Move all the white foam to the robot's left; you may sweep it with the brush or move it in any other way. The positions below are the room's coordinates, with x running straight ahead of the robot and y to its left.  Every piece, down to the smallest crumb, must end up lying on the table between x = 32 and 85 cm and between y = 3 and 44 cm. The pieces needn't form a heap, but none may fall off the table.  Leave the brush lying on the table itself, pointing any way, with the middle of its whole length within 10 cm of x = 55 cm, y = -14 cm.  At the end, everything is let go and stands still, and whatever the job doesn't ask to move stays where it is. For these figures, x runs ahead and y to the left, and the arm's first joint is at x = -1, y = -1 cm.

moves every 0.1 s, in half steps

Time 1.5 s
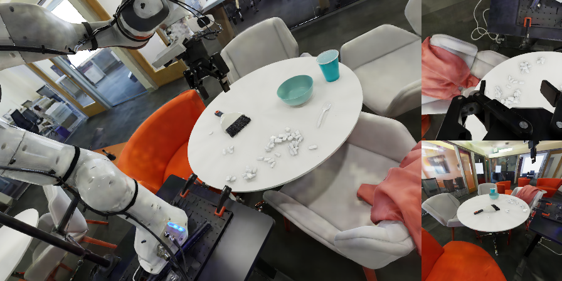C535 R456582400498594467415516550088e366486350

R495506510500498500478
R492512519500496500478
R480530551502488500482
R470544578504482500492
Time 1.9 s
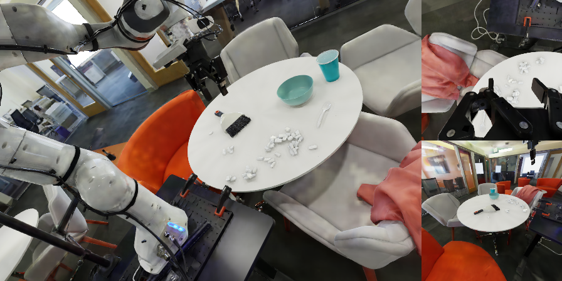C535 R454584403499594467413516547065e367486352

R457566615506474502500
R447580636508468503500
R441590652508464503500
R439596658508464505500
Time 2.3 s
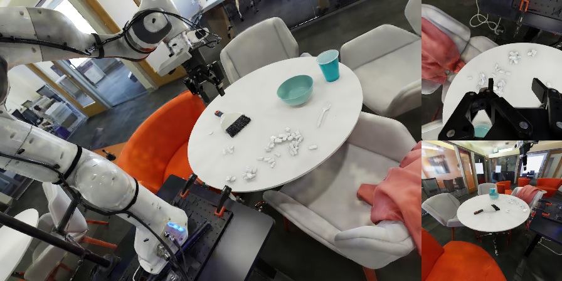C535 R446595422504595469406514532066e371486358

R439596658508464505500
R441596658507464507500
R445592662507464507500
R446590666505464506500
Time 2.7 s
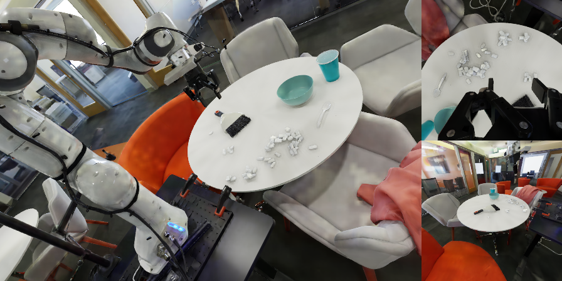C535 R436609444508596474402512514066e376489371

R448592668505462508500
R448594670505460508500
R450594671505460508500
R452596673505460508500
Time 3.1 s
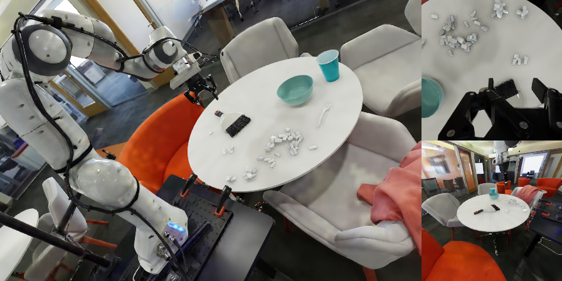C535 R426622467509597478400508495066e382495387

R454596673503460508500
R454596673503458506500
R456598675503458506500
R453598677503458506500
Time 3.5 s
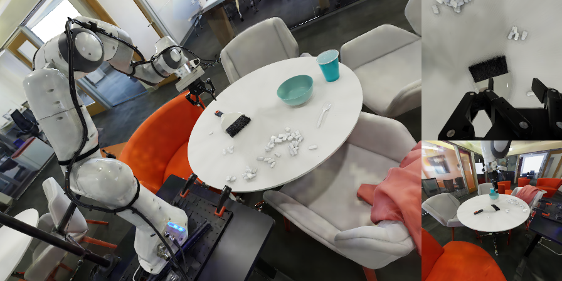C535 R416636490509598481403504476066e387507404

R455600679503458506500
R455600679503458506500
R458596669502460506500
R461590657500462506500
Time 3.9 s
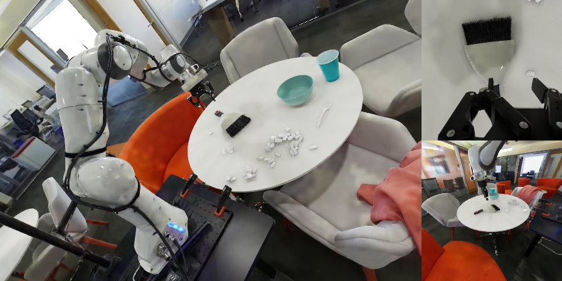C535 R407649513509599486410502457066e388523419

R469576634498468504500
R476564616498472502500
R487546589498480502500
R494532568498486502500
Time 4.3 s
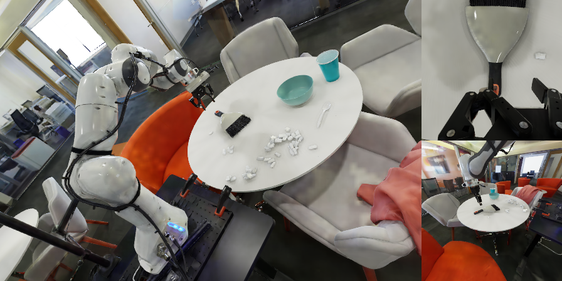C535 R402658527508599487415500447066e387540428

R502516544498490500500
R506506527498494500500
R507500517
R505498510
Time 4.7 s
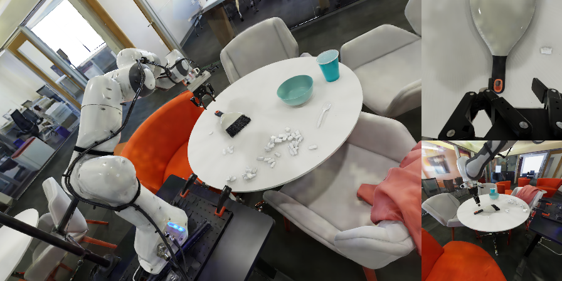C535 R402660531508599487416500445066e386546430

R503498506
R502500504
R502500504
hold
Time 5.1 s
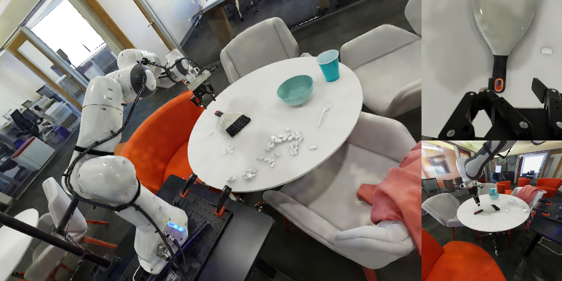C535 R402660531508599486417499444066e386547431

hold
hold
hold
hold
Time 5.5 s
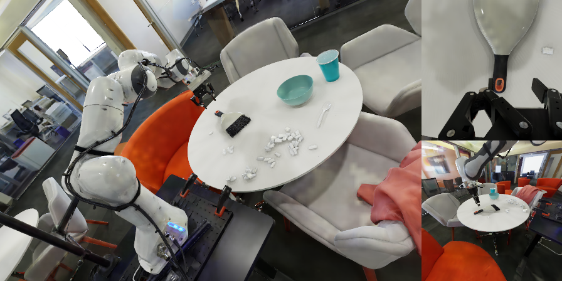C535 R403660532509599486417499444066e386548431

hold
R502512496
R506524495500502498500
R517558491498508498500
R525586488498512496500
R531596490498514496500
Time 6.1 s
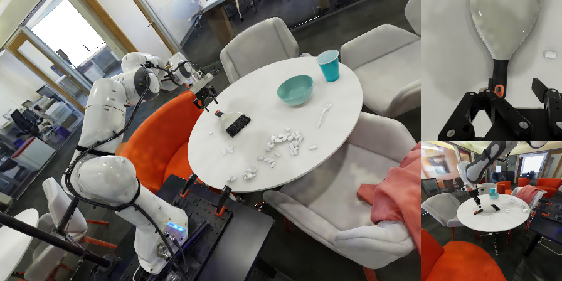C535 R404667529509598483417498445066e387552432

R533596495498516496500
R526582504502514496500
R521570508504512496500
R515554509506510497500
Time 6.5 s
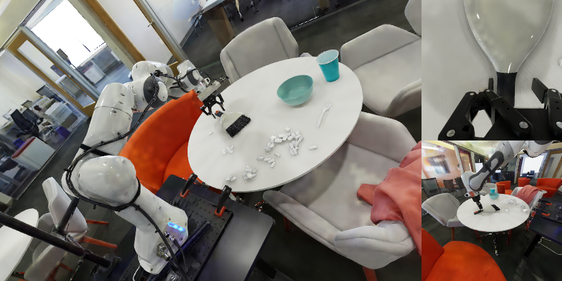C535 R407679527508598480415497448066e387561433

R511542511506508495500
R509526511506508495500
R509514513506506495500
R509506513506506495500
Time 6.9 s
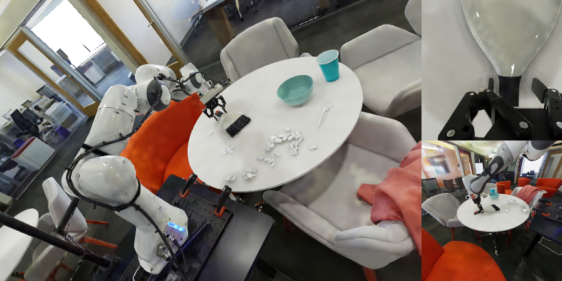C535 R407683527508598481414497448066e387565433

R507504513506506495500
R507504511506506495500
R507504511504506494500
R505504506504504496500
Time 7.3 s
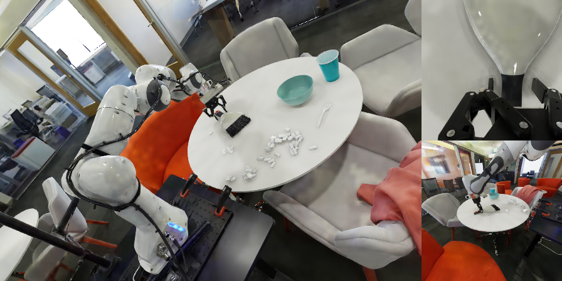C535 R408683528509598482414499449066e387565433

R502504502
R502502502
hold
hold
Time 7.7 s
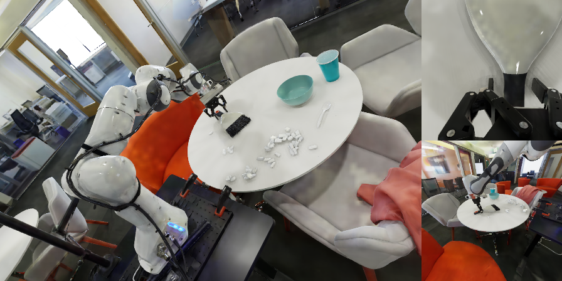C535 R408684529510598483413500450066e387565433

R498500496
R498500496
R498500496
R498498496
R498498498
R498496498
R500496498
R500496498
R500496498
R500496498
R500496498
R500496498
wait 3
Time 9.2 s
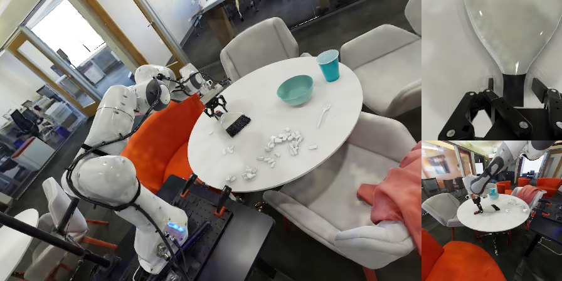C535 R408684528510598483413500450066e387565433

hold
hold
hold
hold
R498500502500500500460
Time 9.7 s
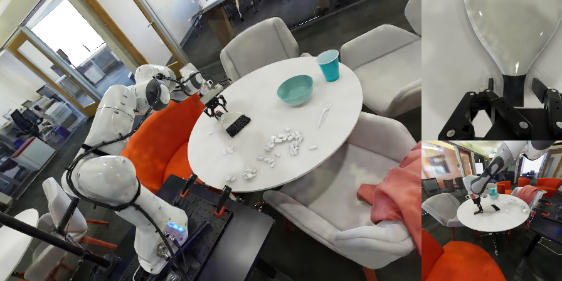C535 R408684528510598483413500450064e387564433

R498500502500500500460
R498500502500500500460
R498500502500500500460
R498500502500500500460
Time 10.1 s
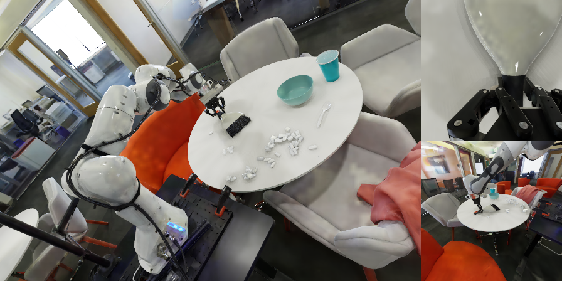C535 R408684528510598483413500450036e387564433

R498500502500500500464
R498500502500500500464
R498500502500500500464
hold
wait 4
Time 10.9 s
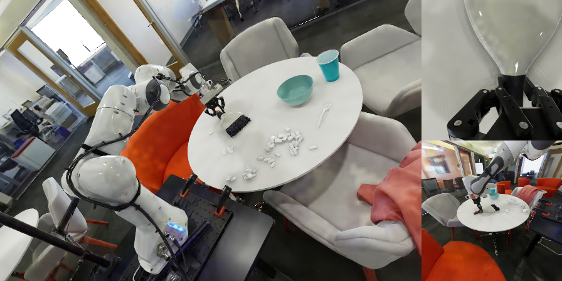C535 R408684528510598483413500450036e387564433

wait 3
R502484500502502502490
R502468500
R502422498509502507490
R502378494515500509490
R512350471519500514490
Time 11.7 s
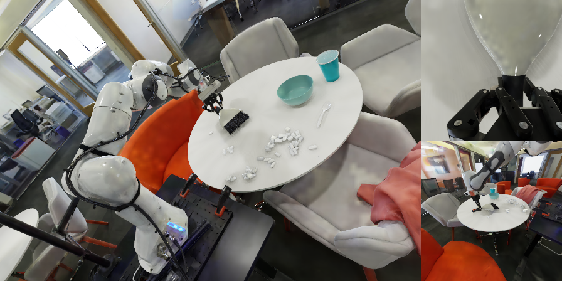C535 R409675532508599489413502451036e389556431

R520336447521498516490
R542358405523494518490
R559384370524490520490
R582410330528488520490
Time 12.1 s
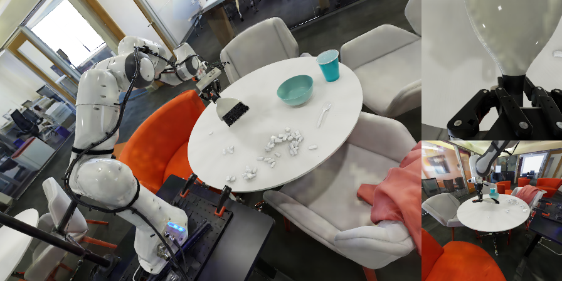C535 R417655526499600503412501452036e398533420

R598422303532486523490
R610426286536486523490
R614426283538486521490
R616426285539486519490
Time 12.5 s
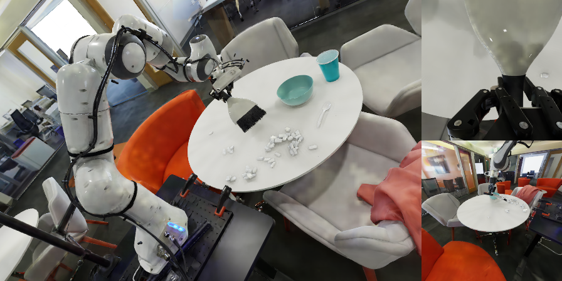C535 R437646499485596521414497450036e413516396

R615426291541486519490
R619430299541486517490
R622434305543486518490
R626438310541484519490
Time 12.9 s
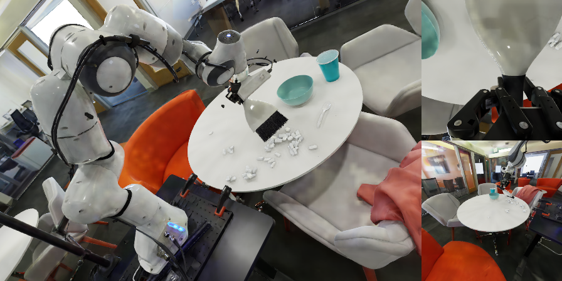C535 R459637467473588539415498447036e422510366

R629440316542484522490
R632442330542484522490
R637446347546486522490
R631454374544488522490
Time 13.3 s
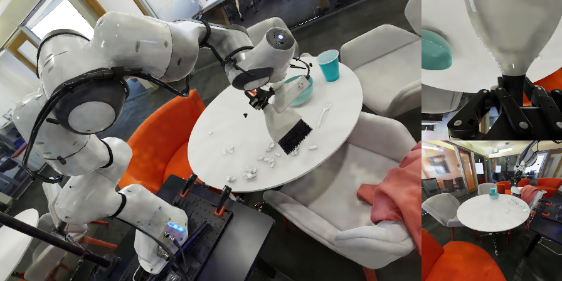C535 R478631436462577551418497443036e425512345

R623462396541488519490
R596492430533490515490
R574518456525490508490
R543532483518490503490
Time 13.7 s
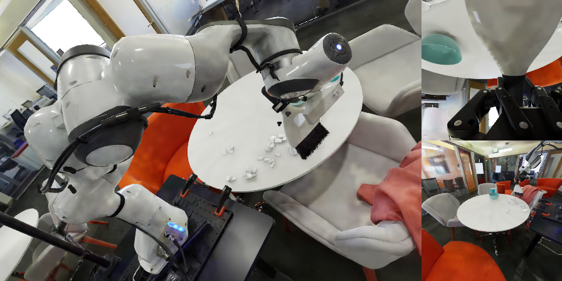C535 R491630422455565561418498442036e431522335

R524536496510490501490
R516522503506490498490
R512510503502490496490
R512498499502490494490
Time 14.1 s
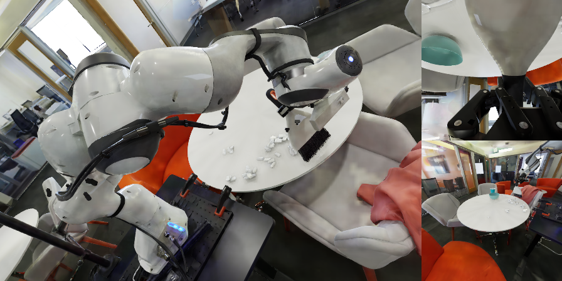C535 R492634423454562563419498442036e434528334

R510496495502490494490
R511496493500492494490
R509496493500492496490
R508498495500494496490
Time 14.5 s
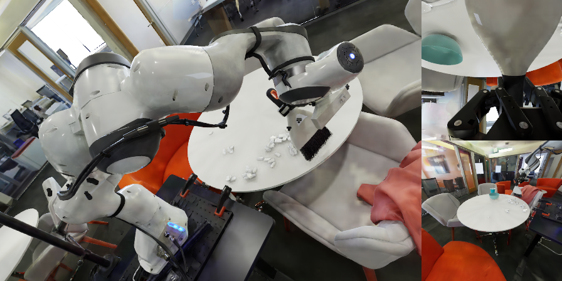C535 R493633423453563562420499440036e435528334

R504500496
hold
hold
hold
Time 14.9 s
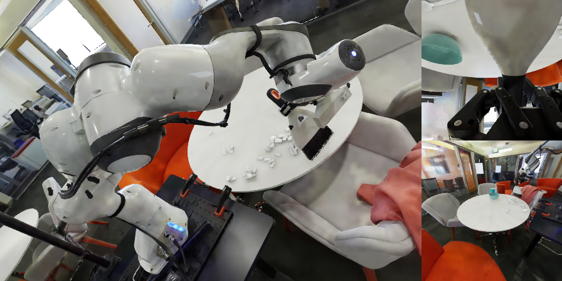C535 R494633422453563561421500439036e435528335

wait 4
R500506500
R502514500
R502532500
R504546500
R504550502
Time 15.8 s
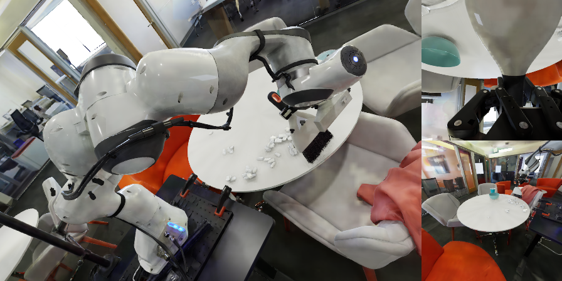C535 R493637422452563561421499438036e436530335

R508548505
R503530516
R496512528
R476502554
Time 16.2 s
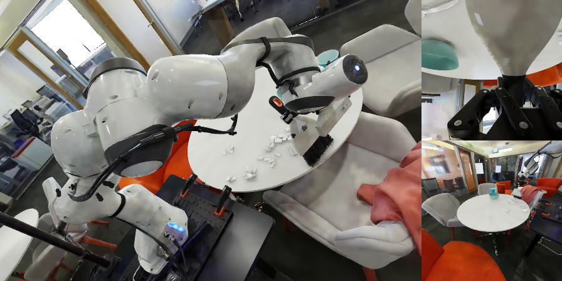C535 R492641423451562561422499438036e437533336

R455498579
R434498601
R419498612498506500490
R413498611498508500490
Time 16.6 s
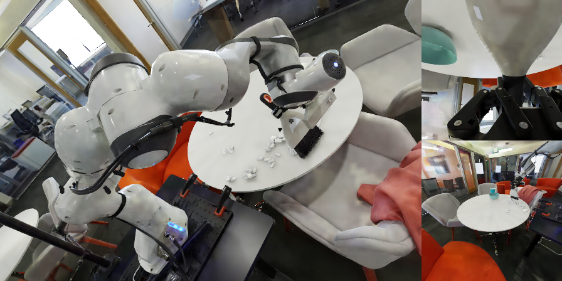C535 R485642437451562561423502436036e438532340

R411496607496510502490
R411496601494510502490
R412496599494510502490
R412496597494510500490
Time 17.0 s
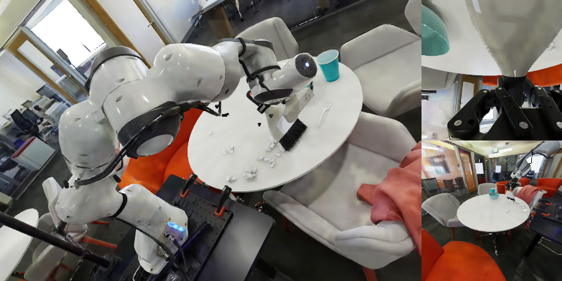C535 R472643454451561562423502437036e439531346

R412496597494508500490
R410498595494504500490
R408498593494502500490
R406500591494498502490
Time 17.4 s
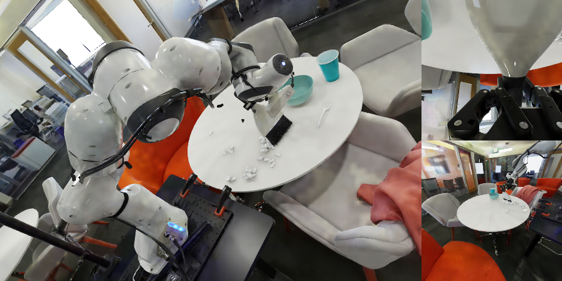C535 R459644469450562560425502434036e439531353

R404502591494494502490
R404500591496494502490
R404498593496494502490
R404496593498498502490
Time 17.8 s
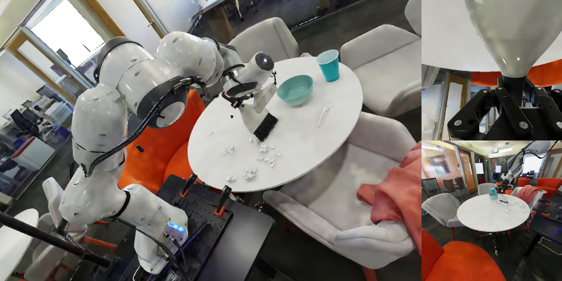C535 R444645482445563555430501428036e439532363

R404494593498498502490
R404494593
R402496590498500502490
R409496587
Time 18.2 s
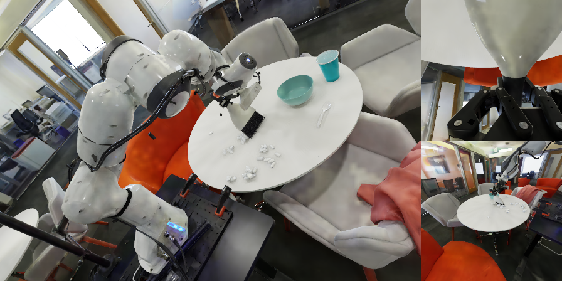C535 R429645495442563551435501424036e438533372

R413496583498502502490
R434490569
R453484556498506502490
R481448533500508502490
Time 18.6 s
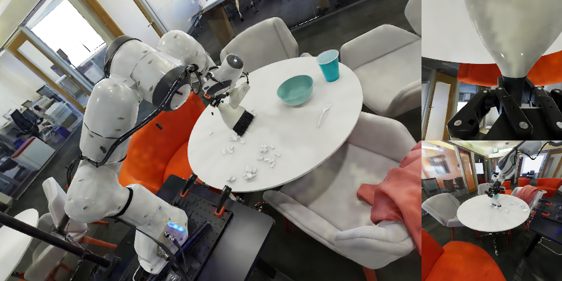C535 R417645504441564549437501422036e436534379

R503414514500508502490
R519394488498510502490
R523384462496508502490
R517408415492506501490
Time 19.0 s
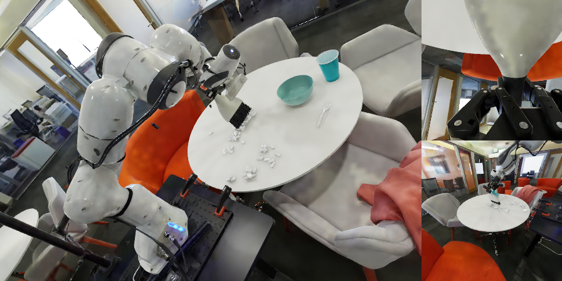C535 R420632506441562552436503423036e435529376

R508438376490506499490
R500470333488506499490
R496488307490504497490
R493496289490502495490
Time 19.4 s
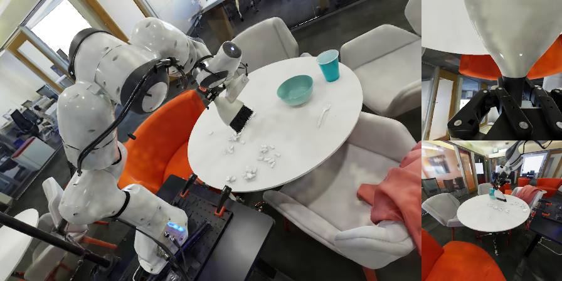C535 R423627487441563551435501424036e431520361

R491498285491502493490
R489498284491502493490
R489500286491502491490
R489504288489500491490
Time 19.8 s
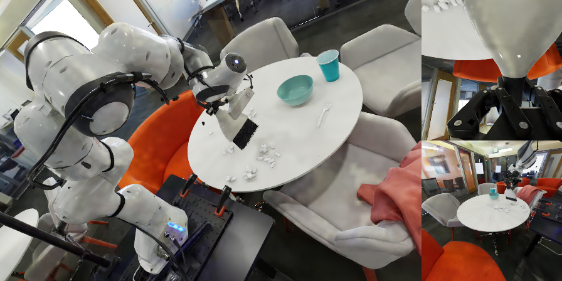C535 R425626458442563551435502424036e423511342

R489506290489500491490
R489510294487500491490
R488512298487500491490
R489514316487500491490
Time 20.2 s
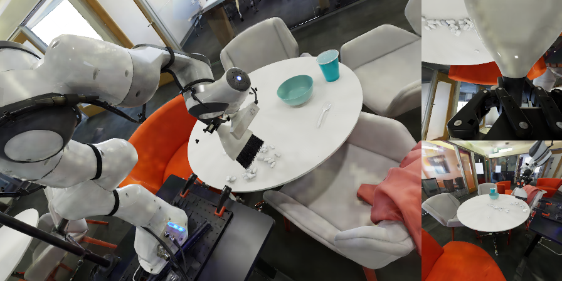C535 R427626430443565551434503425036e408502330

R487518334487498491490
R486536374487496493490
R483552408488496495490
R482554446490496495490
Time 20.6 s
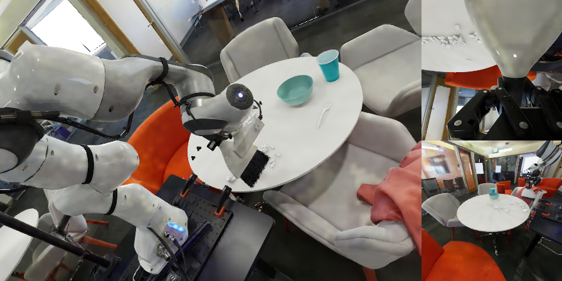C535 R427629412445567549435502424036e400498327

R484550469492496497490
R491538485492498495490
R495526494494500496490
R496518498497500494490
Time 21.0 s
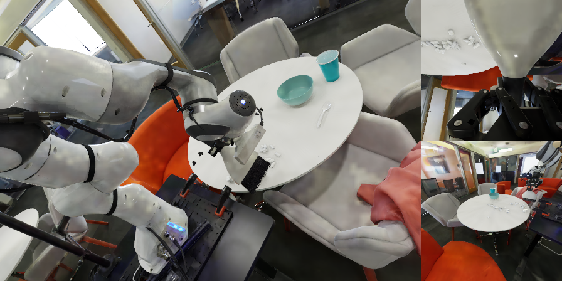C535 R425633409444568548436500424036e402499328

R498514496497500494490
R498514494496500496490
R497514494496500496490
R494512496
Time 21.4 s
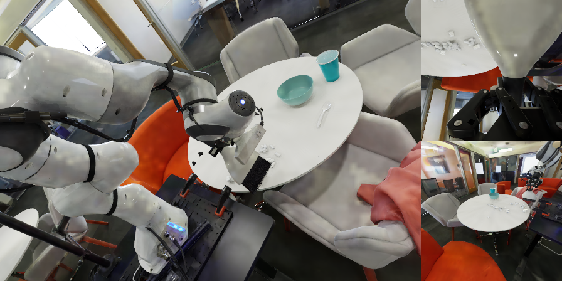C535 R426634409445568547436501424036e402499328

R494508496
R496506496
R498502496
hold
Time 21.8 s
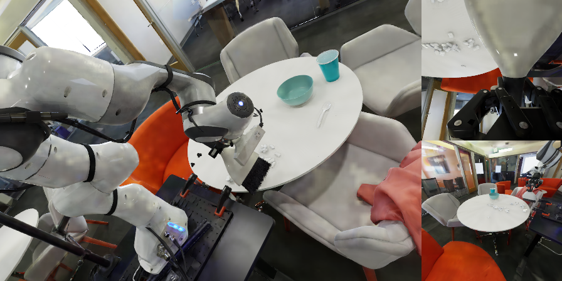C535 R425635409445569547435501424036e402499328

hold
hold
hold
hold
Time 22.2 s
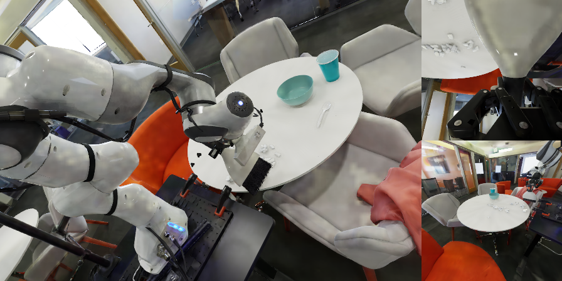C535 R425635408445570546436501423036e402499329

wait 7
R500506504
R497514508500504500490
R493532517
R490550527500508500490
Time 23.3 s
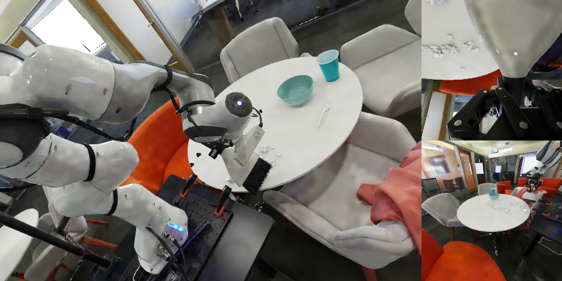C535 R425637409446571546436501423036e403499329

R487558535502510502490
R485560539504512504490
R489552535503512506490
R491544531503510506490
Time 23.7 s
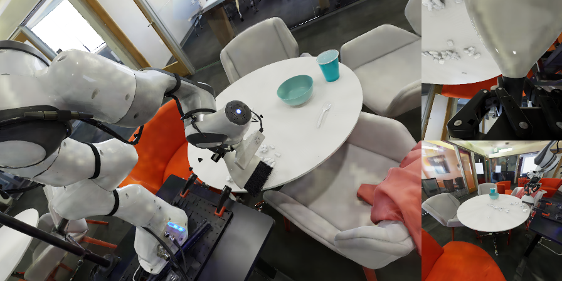C535 R423644412448571547434501425036e409503330

R485528531503510506490
R479516534502508506490
R456508551500508504490
R436504569500510504490
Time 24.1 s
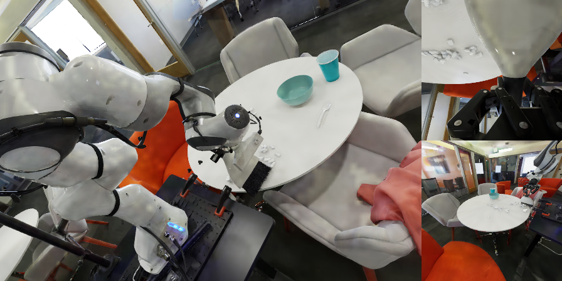C535 R420647417449571549433502426036e413506329

R419502586500512504490
R408502593500512506490
R406504597500512506490
R406504597500514506490
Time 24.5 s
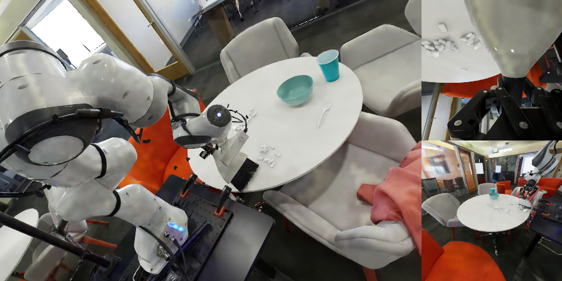C535 R408647428450571549431502428036e417508331

R409504603502516506490
R411502605501518508490
R417502612503522508490
R420504618503524510490
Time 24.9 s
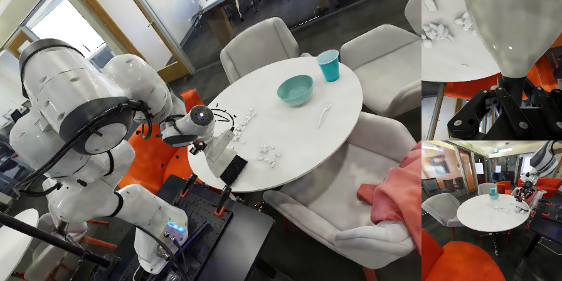C535 R396649441454572552427503431036e426516338

R424504622503526510490
R426508624503526512490
R429510627503526512490
R433514627501526512490
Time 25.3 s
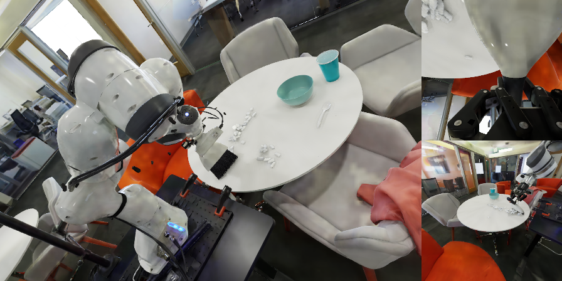C535 R386649457459572556422505438036e437528349

R435518627501524514490
R436520625499522514490
R438520623499520512490
R438520621497520512490
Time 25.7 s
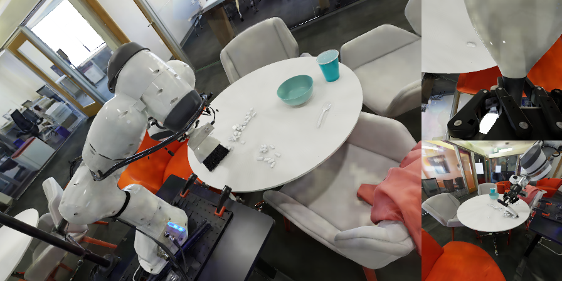C535 R377649474462570560418505443036e441540367

R438522619497518510490
R438524617495516510490
R440524616495512510490
R441526614495512508490
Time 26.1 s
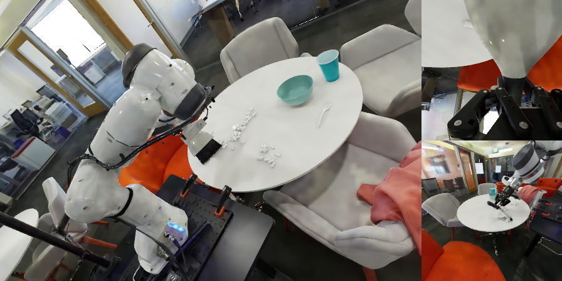C535 R368648491463569562417504445036e438545384

R450524602495512508490
R455522589493512507490
R471506560493510507490e457488565
R485488537494510505490e465464537
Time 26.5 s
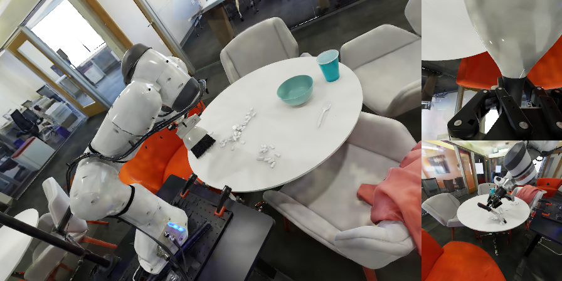C535 R361647504463568563416503446036e433545396

R503450506494508503490
R515416485494506503490
R535410461494502503490
R552422434492500505490
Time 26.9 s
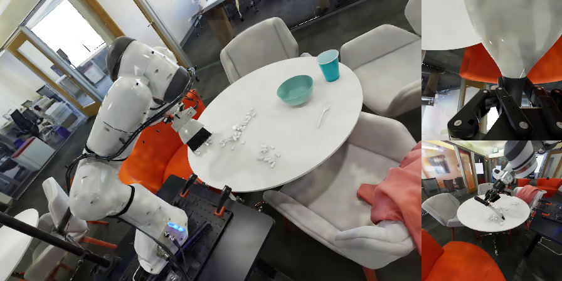C535 R363635506463567565415504447036e431536392

R589456399492494505490
R613484375493492507490
R634500358495490508490
R642502353499486508490
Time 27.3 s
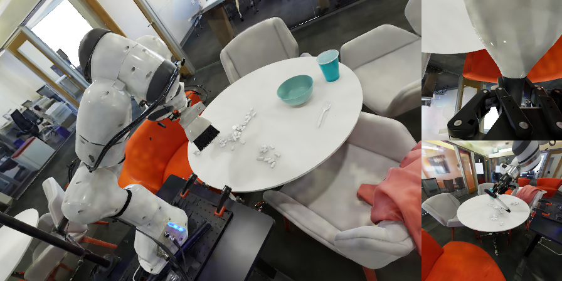C535 R380631491459567562417502444036e433525370

R640498355501482508490
R638494359503482506490
R638492363503482506490e468476331
R635492367502480504490e462484352
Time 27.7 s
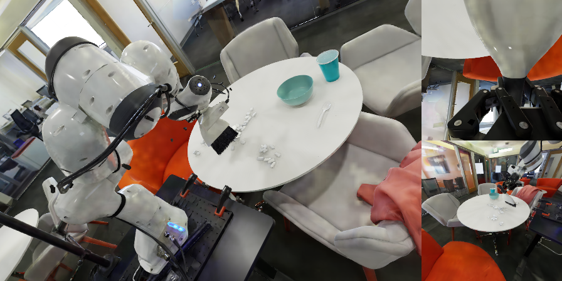C535 R403630471452563561423502437036e431520343

R637494369502480506490
R643496371501482508490
R649496376502482506490
R652496380503482506490
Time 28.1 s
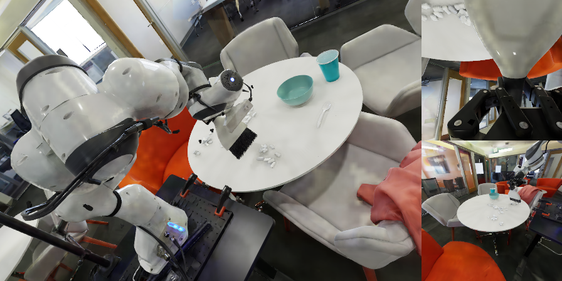C535 R425628451445560558428501430036e426520326

R652496382503482506490
R652498384503482506490
R637500397503482506490
R622502412503484506490
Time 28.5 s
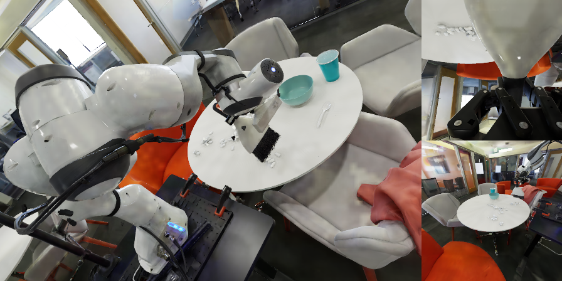C535 R447627433440559554434501425036e424522321

R587522437503488508490
R562544459503490508490
R532556483503492508490
R512558495503494508490
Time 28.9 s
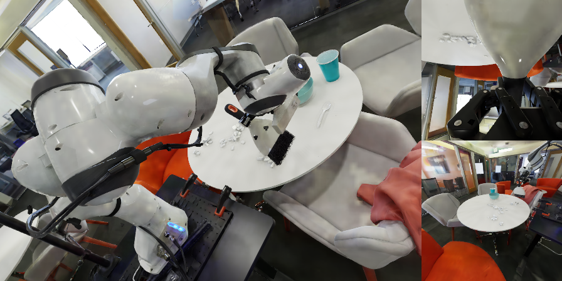C535 R457629426438559552437502422036e427525320

R502546502503496508490
R500532500502498506490
R500524498
R502520496
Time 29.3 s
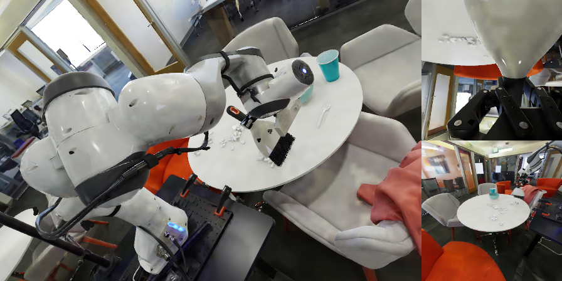C535 R457632427437557552437502422036e429529320

R502520494
R500520494
R500518496
R498512500
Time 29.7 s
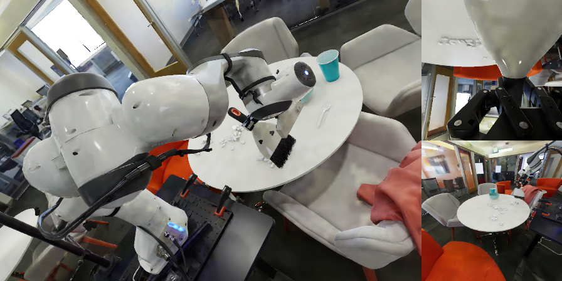C535 R457634426436557552438501422036e430530320

R500506502
hold
hold
hold
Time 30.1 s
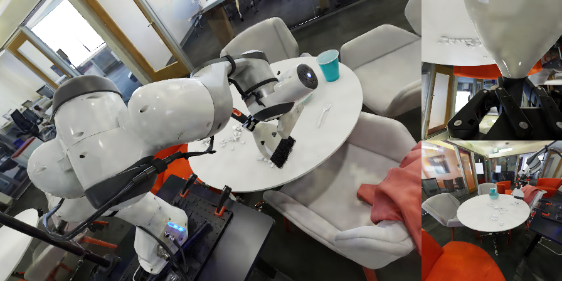C535 R457635426435556552438501422036e431531320

hold
hold
hold
hold
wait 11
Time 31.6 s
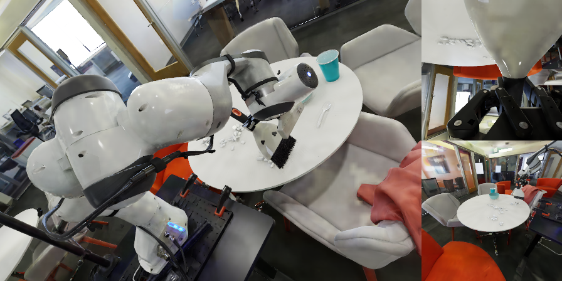C535 R457634426435556552438501422036e431531320

R496500500
hold
hold
hold
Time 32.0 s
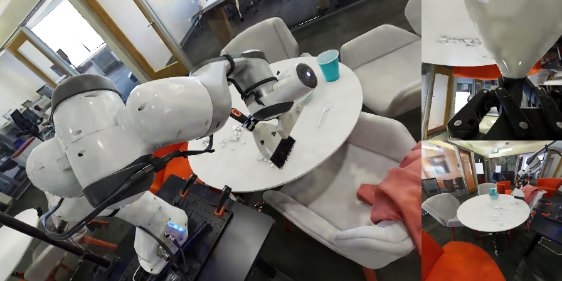C535 R457634426435556551438500421036e431531321

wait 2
R500508502
R500518502
R498536504
R498554506500504500490
R499562510
R499562514
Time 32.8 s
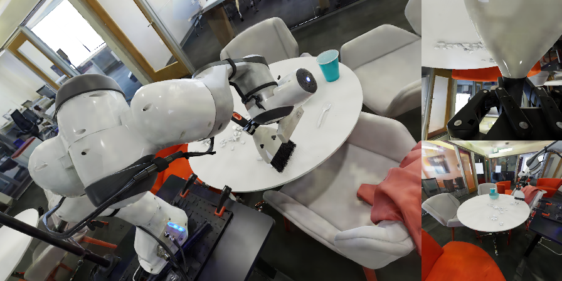C535 R456639425435557551438498422036e431532321

R492546523
R485532531506502498490
R462520551506502498490
R440516569
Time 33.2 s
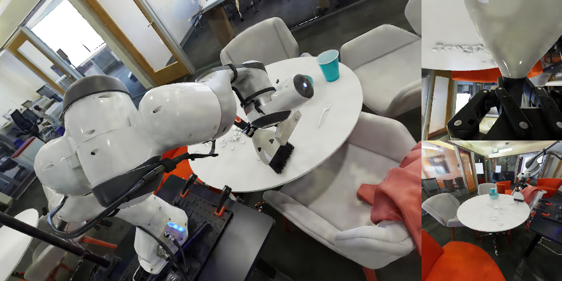C535 R452642428435557551438499422036e433533322

R419512588
R406508599504506500490
R401506602504506500490
R401504602504508502490
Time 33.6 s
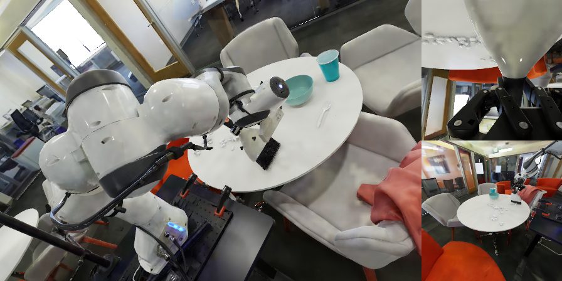C535 R438644441436558550438500421036e434533326

R404504600504508502490
R405502603504508502490
R405502603506508502490
R403502604506508502490
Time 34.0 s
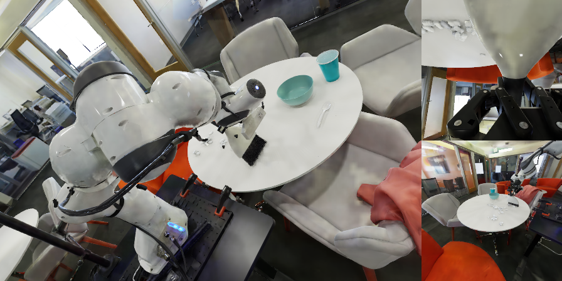C535 R424645453437559550438500422036e437533333

R403502604506508504490
R403502604506508504490
R403502604506508504490
R403502604506508504490
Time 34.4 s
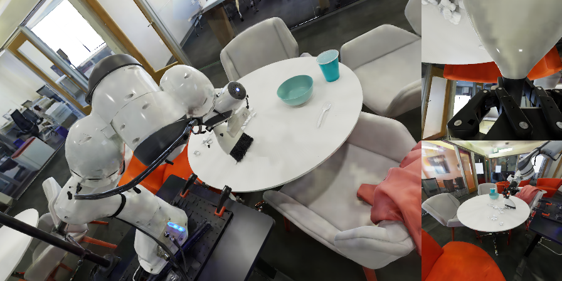C535 R409646466437559551437500422036e440536342

R405502603504508504490
R410502601503508506490
R425500588503508506490
R440498575503508506490
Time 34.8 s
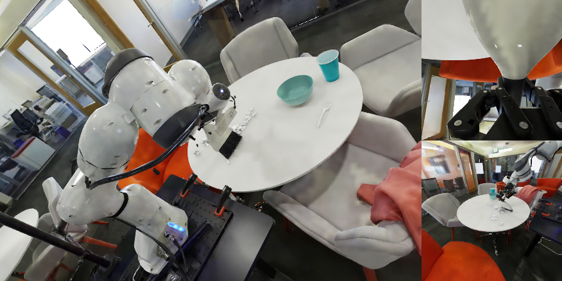C535 R395646478437559551437500422036e442539353

R468468554503508506490
R491440535503510506490
R515410517504508502490
R528392500500508500490
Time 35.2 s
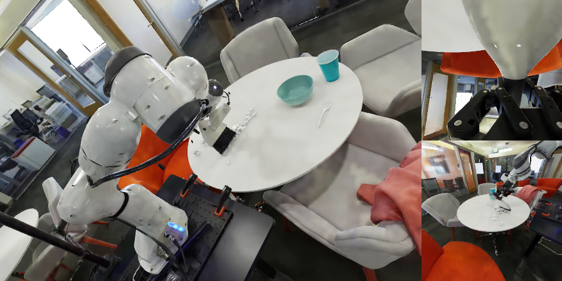C535 R392639483437556554435501424036e442537355

R544418481493504491490
R555450466483502485490
R576496458474500474490
R590526455467500465490
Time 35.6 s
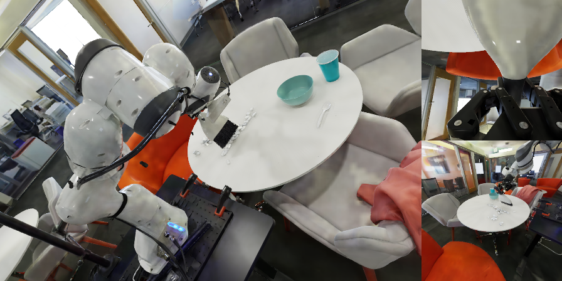C535 R400632479442563551435501424036e436526352

R606546450461498459490
R620558450458498452490
R624560454460496453490
R620556458464496455490e437438579
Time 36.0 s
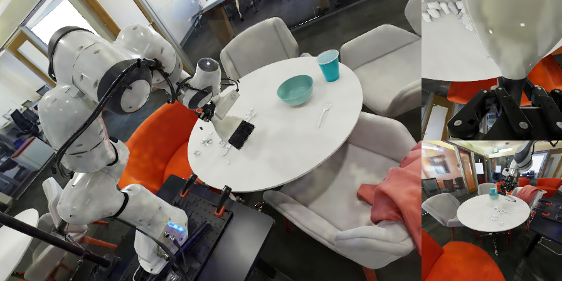C535 R414641471456581537436500423036e427514359

R605544464469498461490e450458566
R591538469474498470490
R568528477480500478490
R549522484485500485490
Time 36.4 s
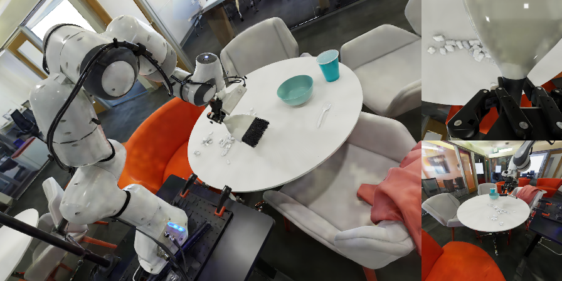C535 R426646466469591527437501423036e422509366

R531514494491500491490
R518508499494500496490
R512504501
R510504501
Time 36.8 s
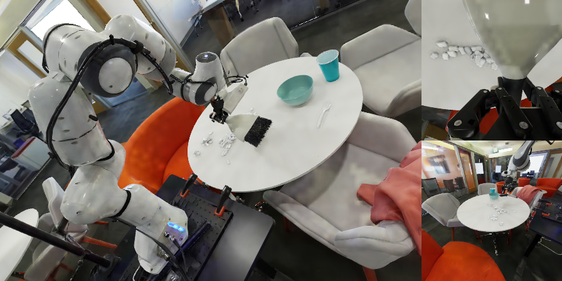C535 R428647465471592525437501423036e421509368

R510504501
R510506501
R508504503
R504504504
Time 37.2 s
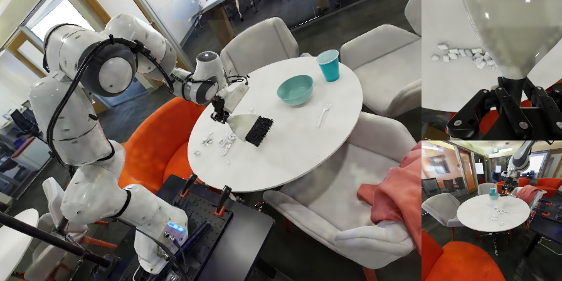C535 R429647465471593524437500423036e421509368

R500502504
hold
hold
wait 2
R506508497498500498490
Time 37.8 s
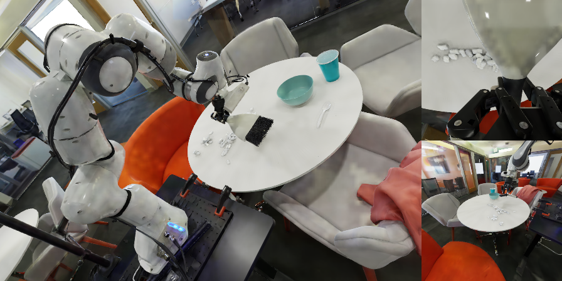C535 R430648465472593524437500423036e421509369

R513512493496500496490
R534528483493500489490
R550540476487498485490
R577562462482498476490
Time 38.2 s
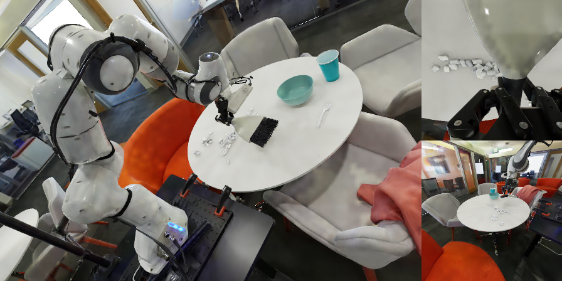C535 R435652461476595518437499422036e421510372

R596574452478498470490
R605580448479498468490
R604582452479500468490
R587582463484500475490
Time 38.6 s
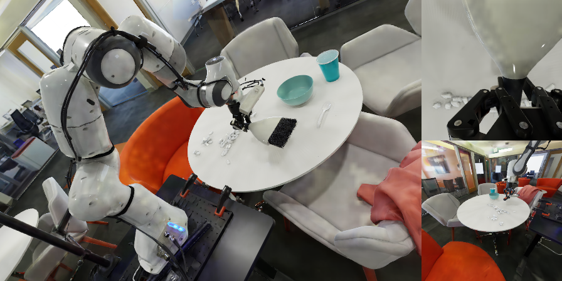C535 R451663452492600504438499422036e420513380

R573586472488500479490
R545592488495500488490
R524596496498500494490
R506588504
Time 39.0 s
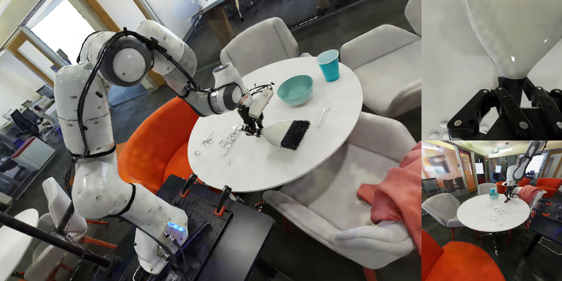C535 R459673448500600498438499421036e422518387

R499578508
R495562510
R495550510
R493536507
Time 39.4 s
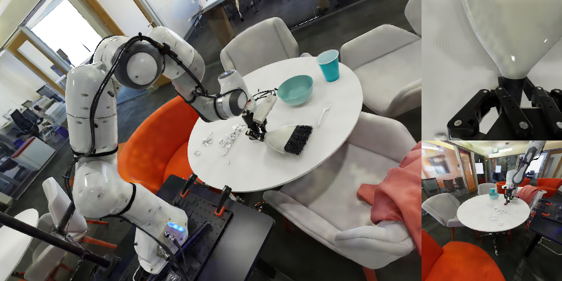C535 R460680448500600498438498421036e425524390

R493526507
R492520505
R492518505
R490518503
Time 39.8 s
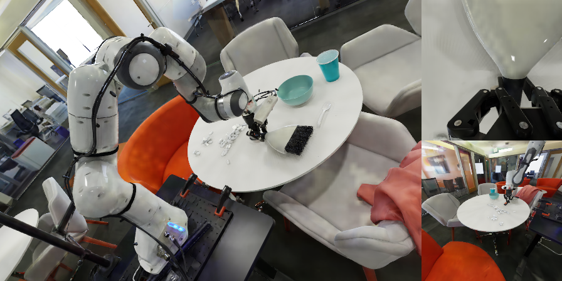C535 R460681448500600498438499421036e425525390

R490518503
R490516501
R492512499
R494508500
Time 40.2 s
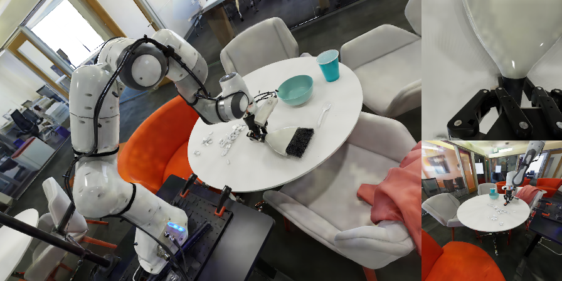C535 R460683449500600500438500421036e426526390

R494504498
R494502498
R496502498
R496500498
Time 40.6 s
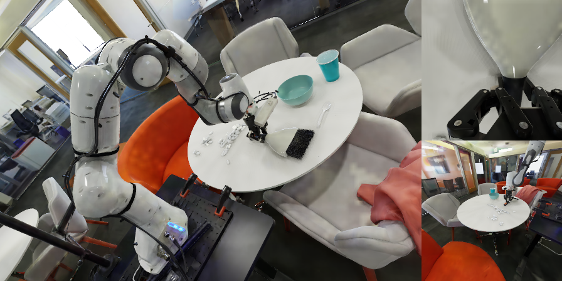C535 R459683449500600500438500422036e426526391

R496500498
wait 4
R498498498500500500530
R498498498500500500530
R498498498500500500530
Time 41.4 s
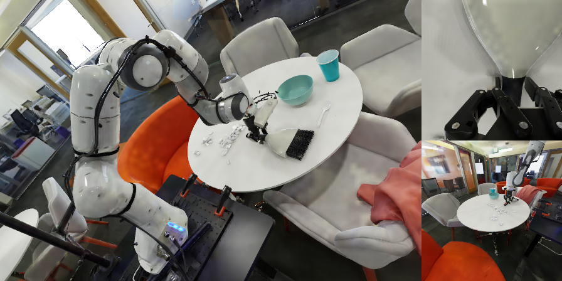C535 R459684448500600500438500421050e426526391

R502496500500500500521
R504496502500500498511
R506496502
R506496502
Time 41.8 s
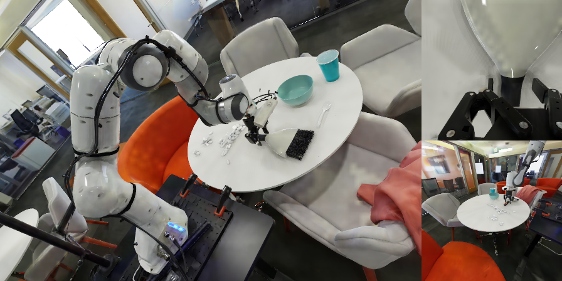C535 R458684448500600500438500421066e426526391

R504496502
R504496500
R504496500
R504496500
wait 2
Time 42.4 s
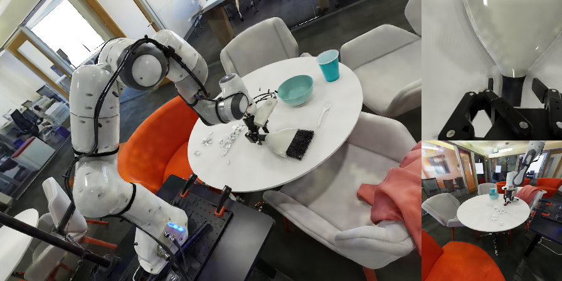C535 R459683449500600500438500421066e426526391

hold
hold
R500490498
R500478498
R498446498
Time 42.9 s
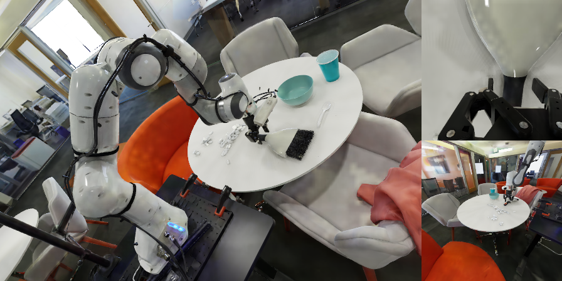C535 R460682449501600500438501421066e425525390

R496416496
R489384493
R485362489498500506500
R483368485498500506500
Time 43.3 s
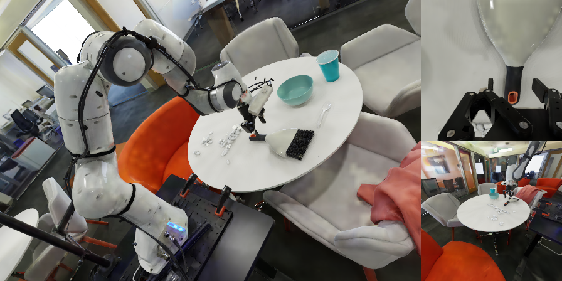C535 R461667451503600501437502422066e421516386

R482382480497498508500
R480416478499496508500
R480444480499496508500
R479472482499494508500
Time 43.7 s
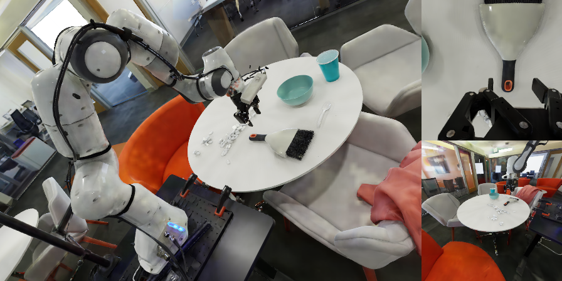C535 R461654450504600500437502423066e415508381

R481488486499494508500
R483496491499496508500
R485498493499496508500
R486496495499496508500
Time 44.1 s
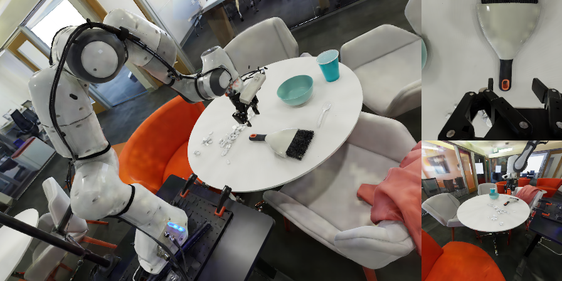C535 R460654449502600500437501422066e414507380

R490496495502496506500
R494496496
R498496498
R498498498
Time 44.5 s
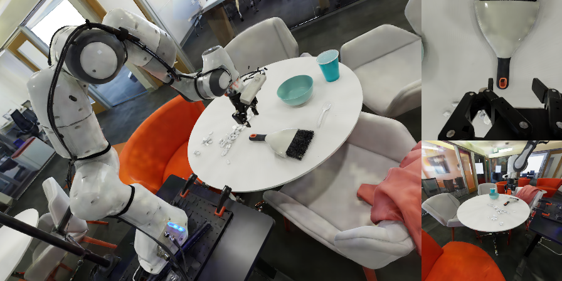C535 R459653448500600500438500421066e414507379

hold
hold
hold
hold
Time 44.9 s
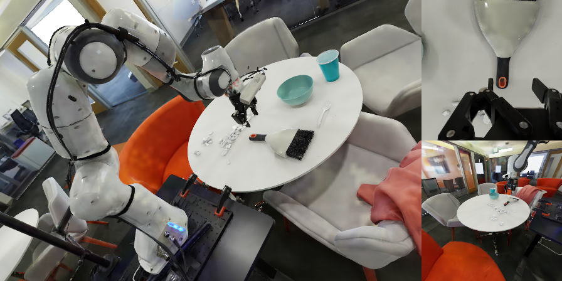C535 R459653448500600500438500421066e414506379

hold
hold
hold
hold
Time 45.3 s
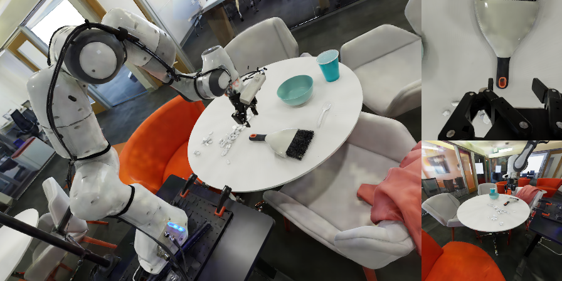C535 R459653448500600500438500421066e414506379

hold
hold
hold
hold
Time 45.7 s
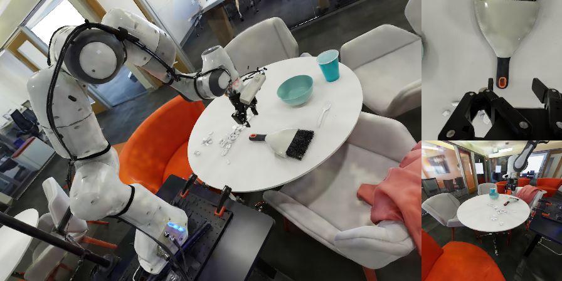C535 R459653448500600500438500421066e414506379

done
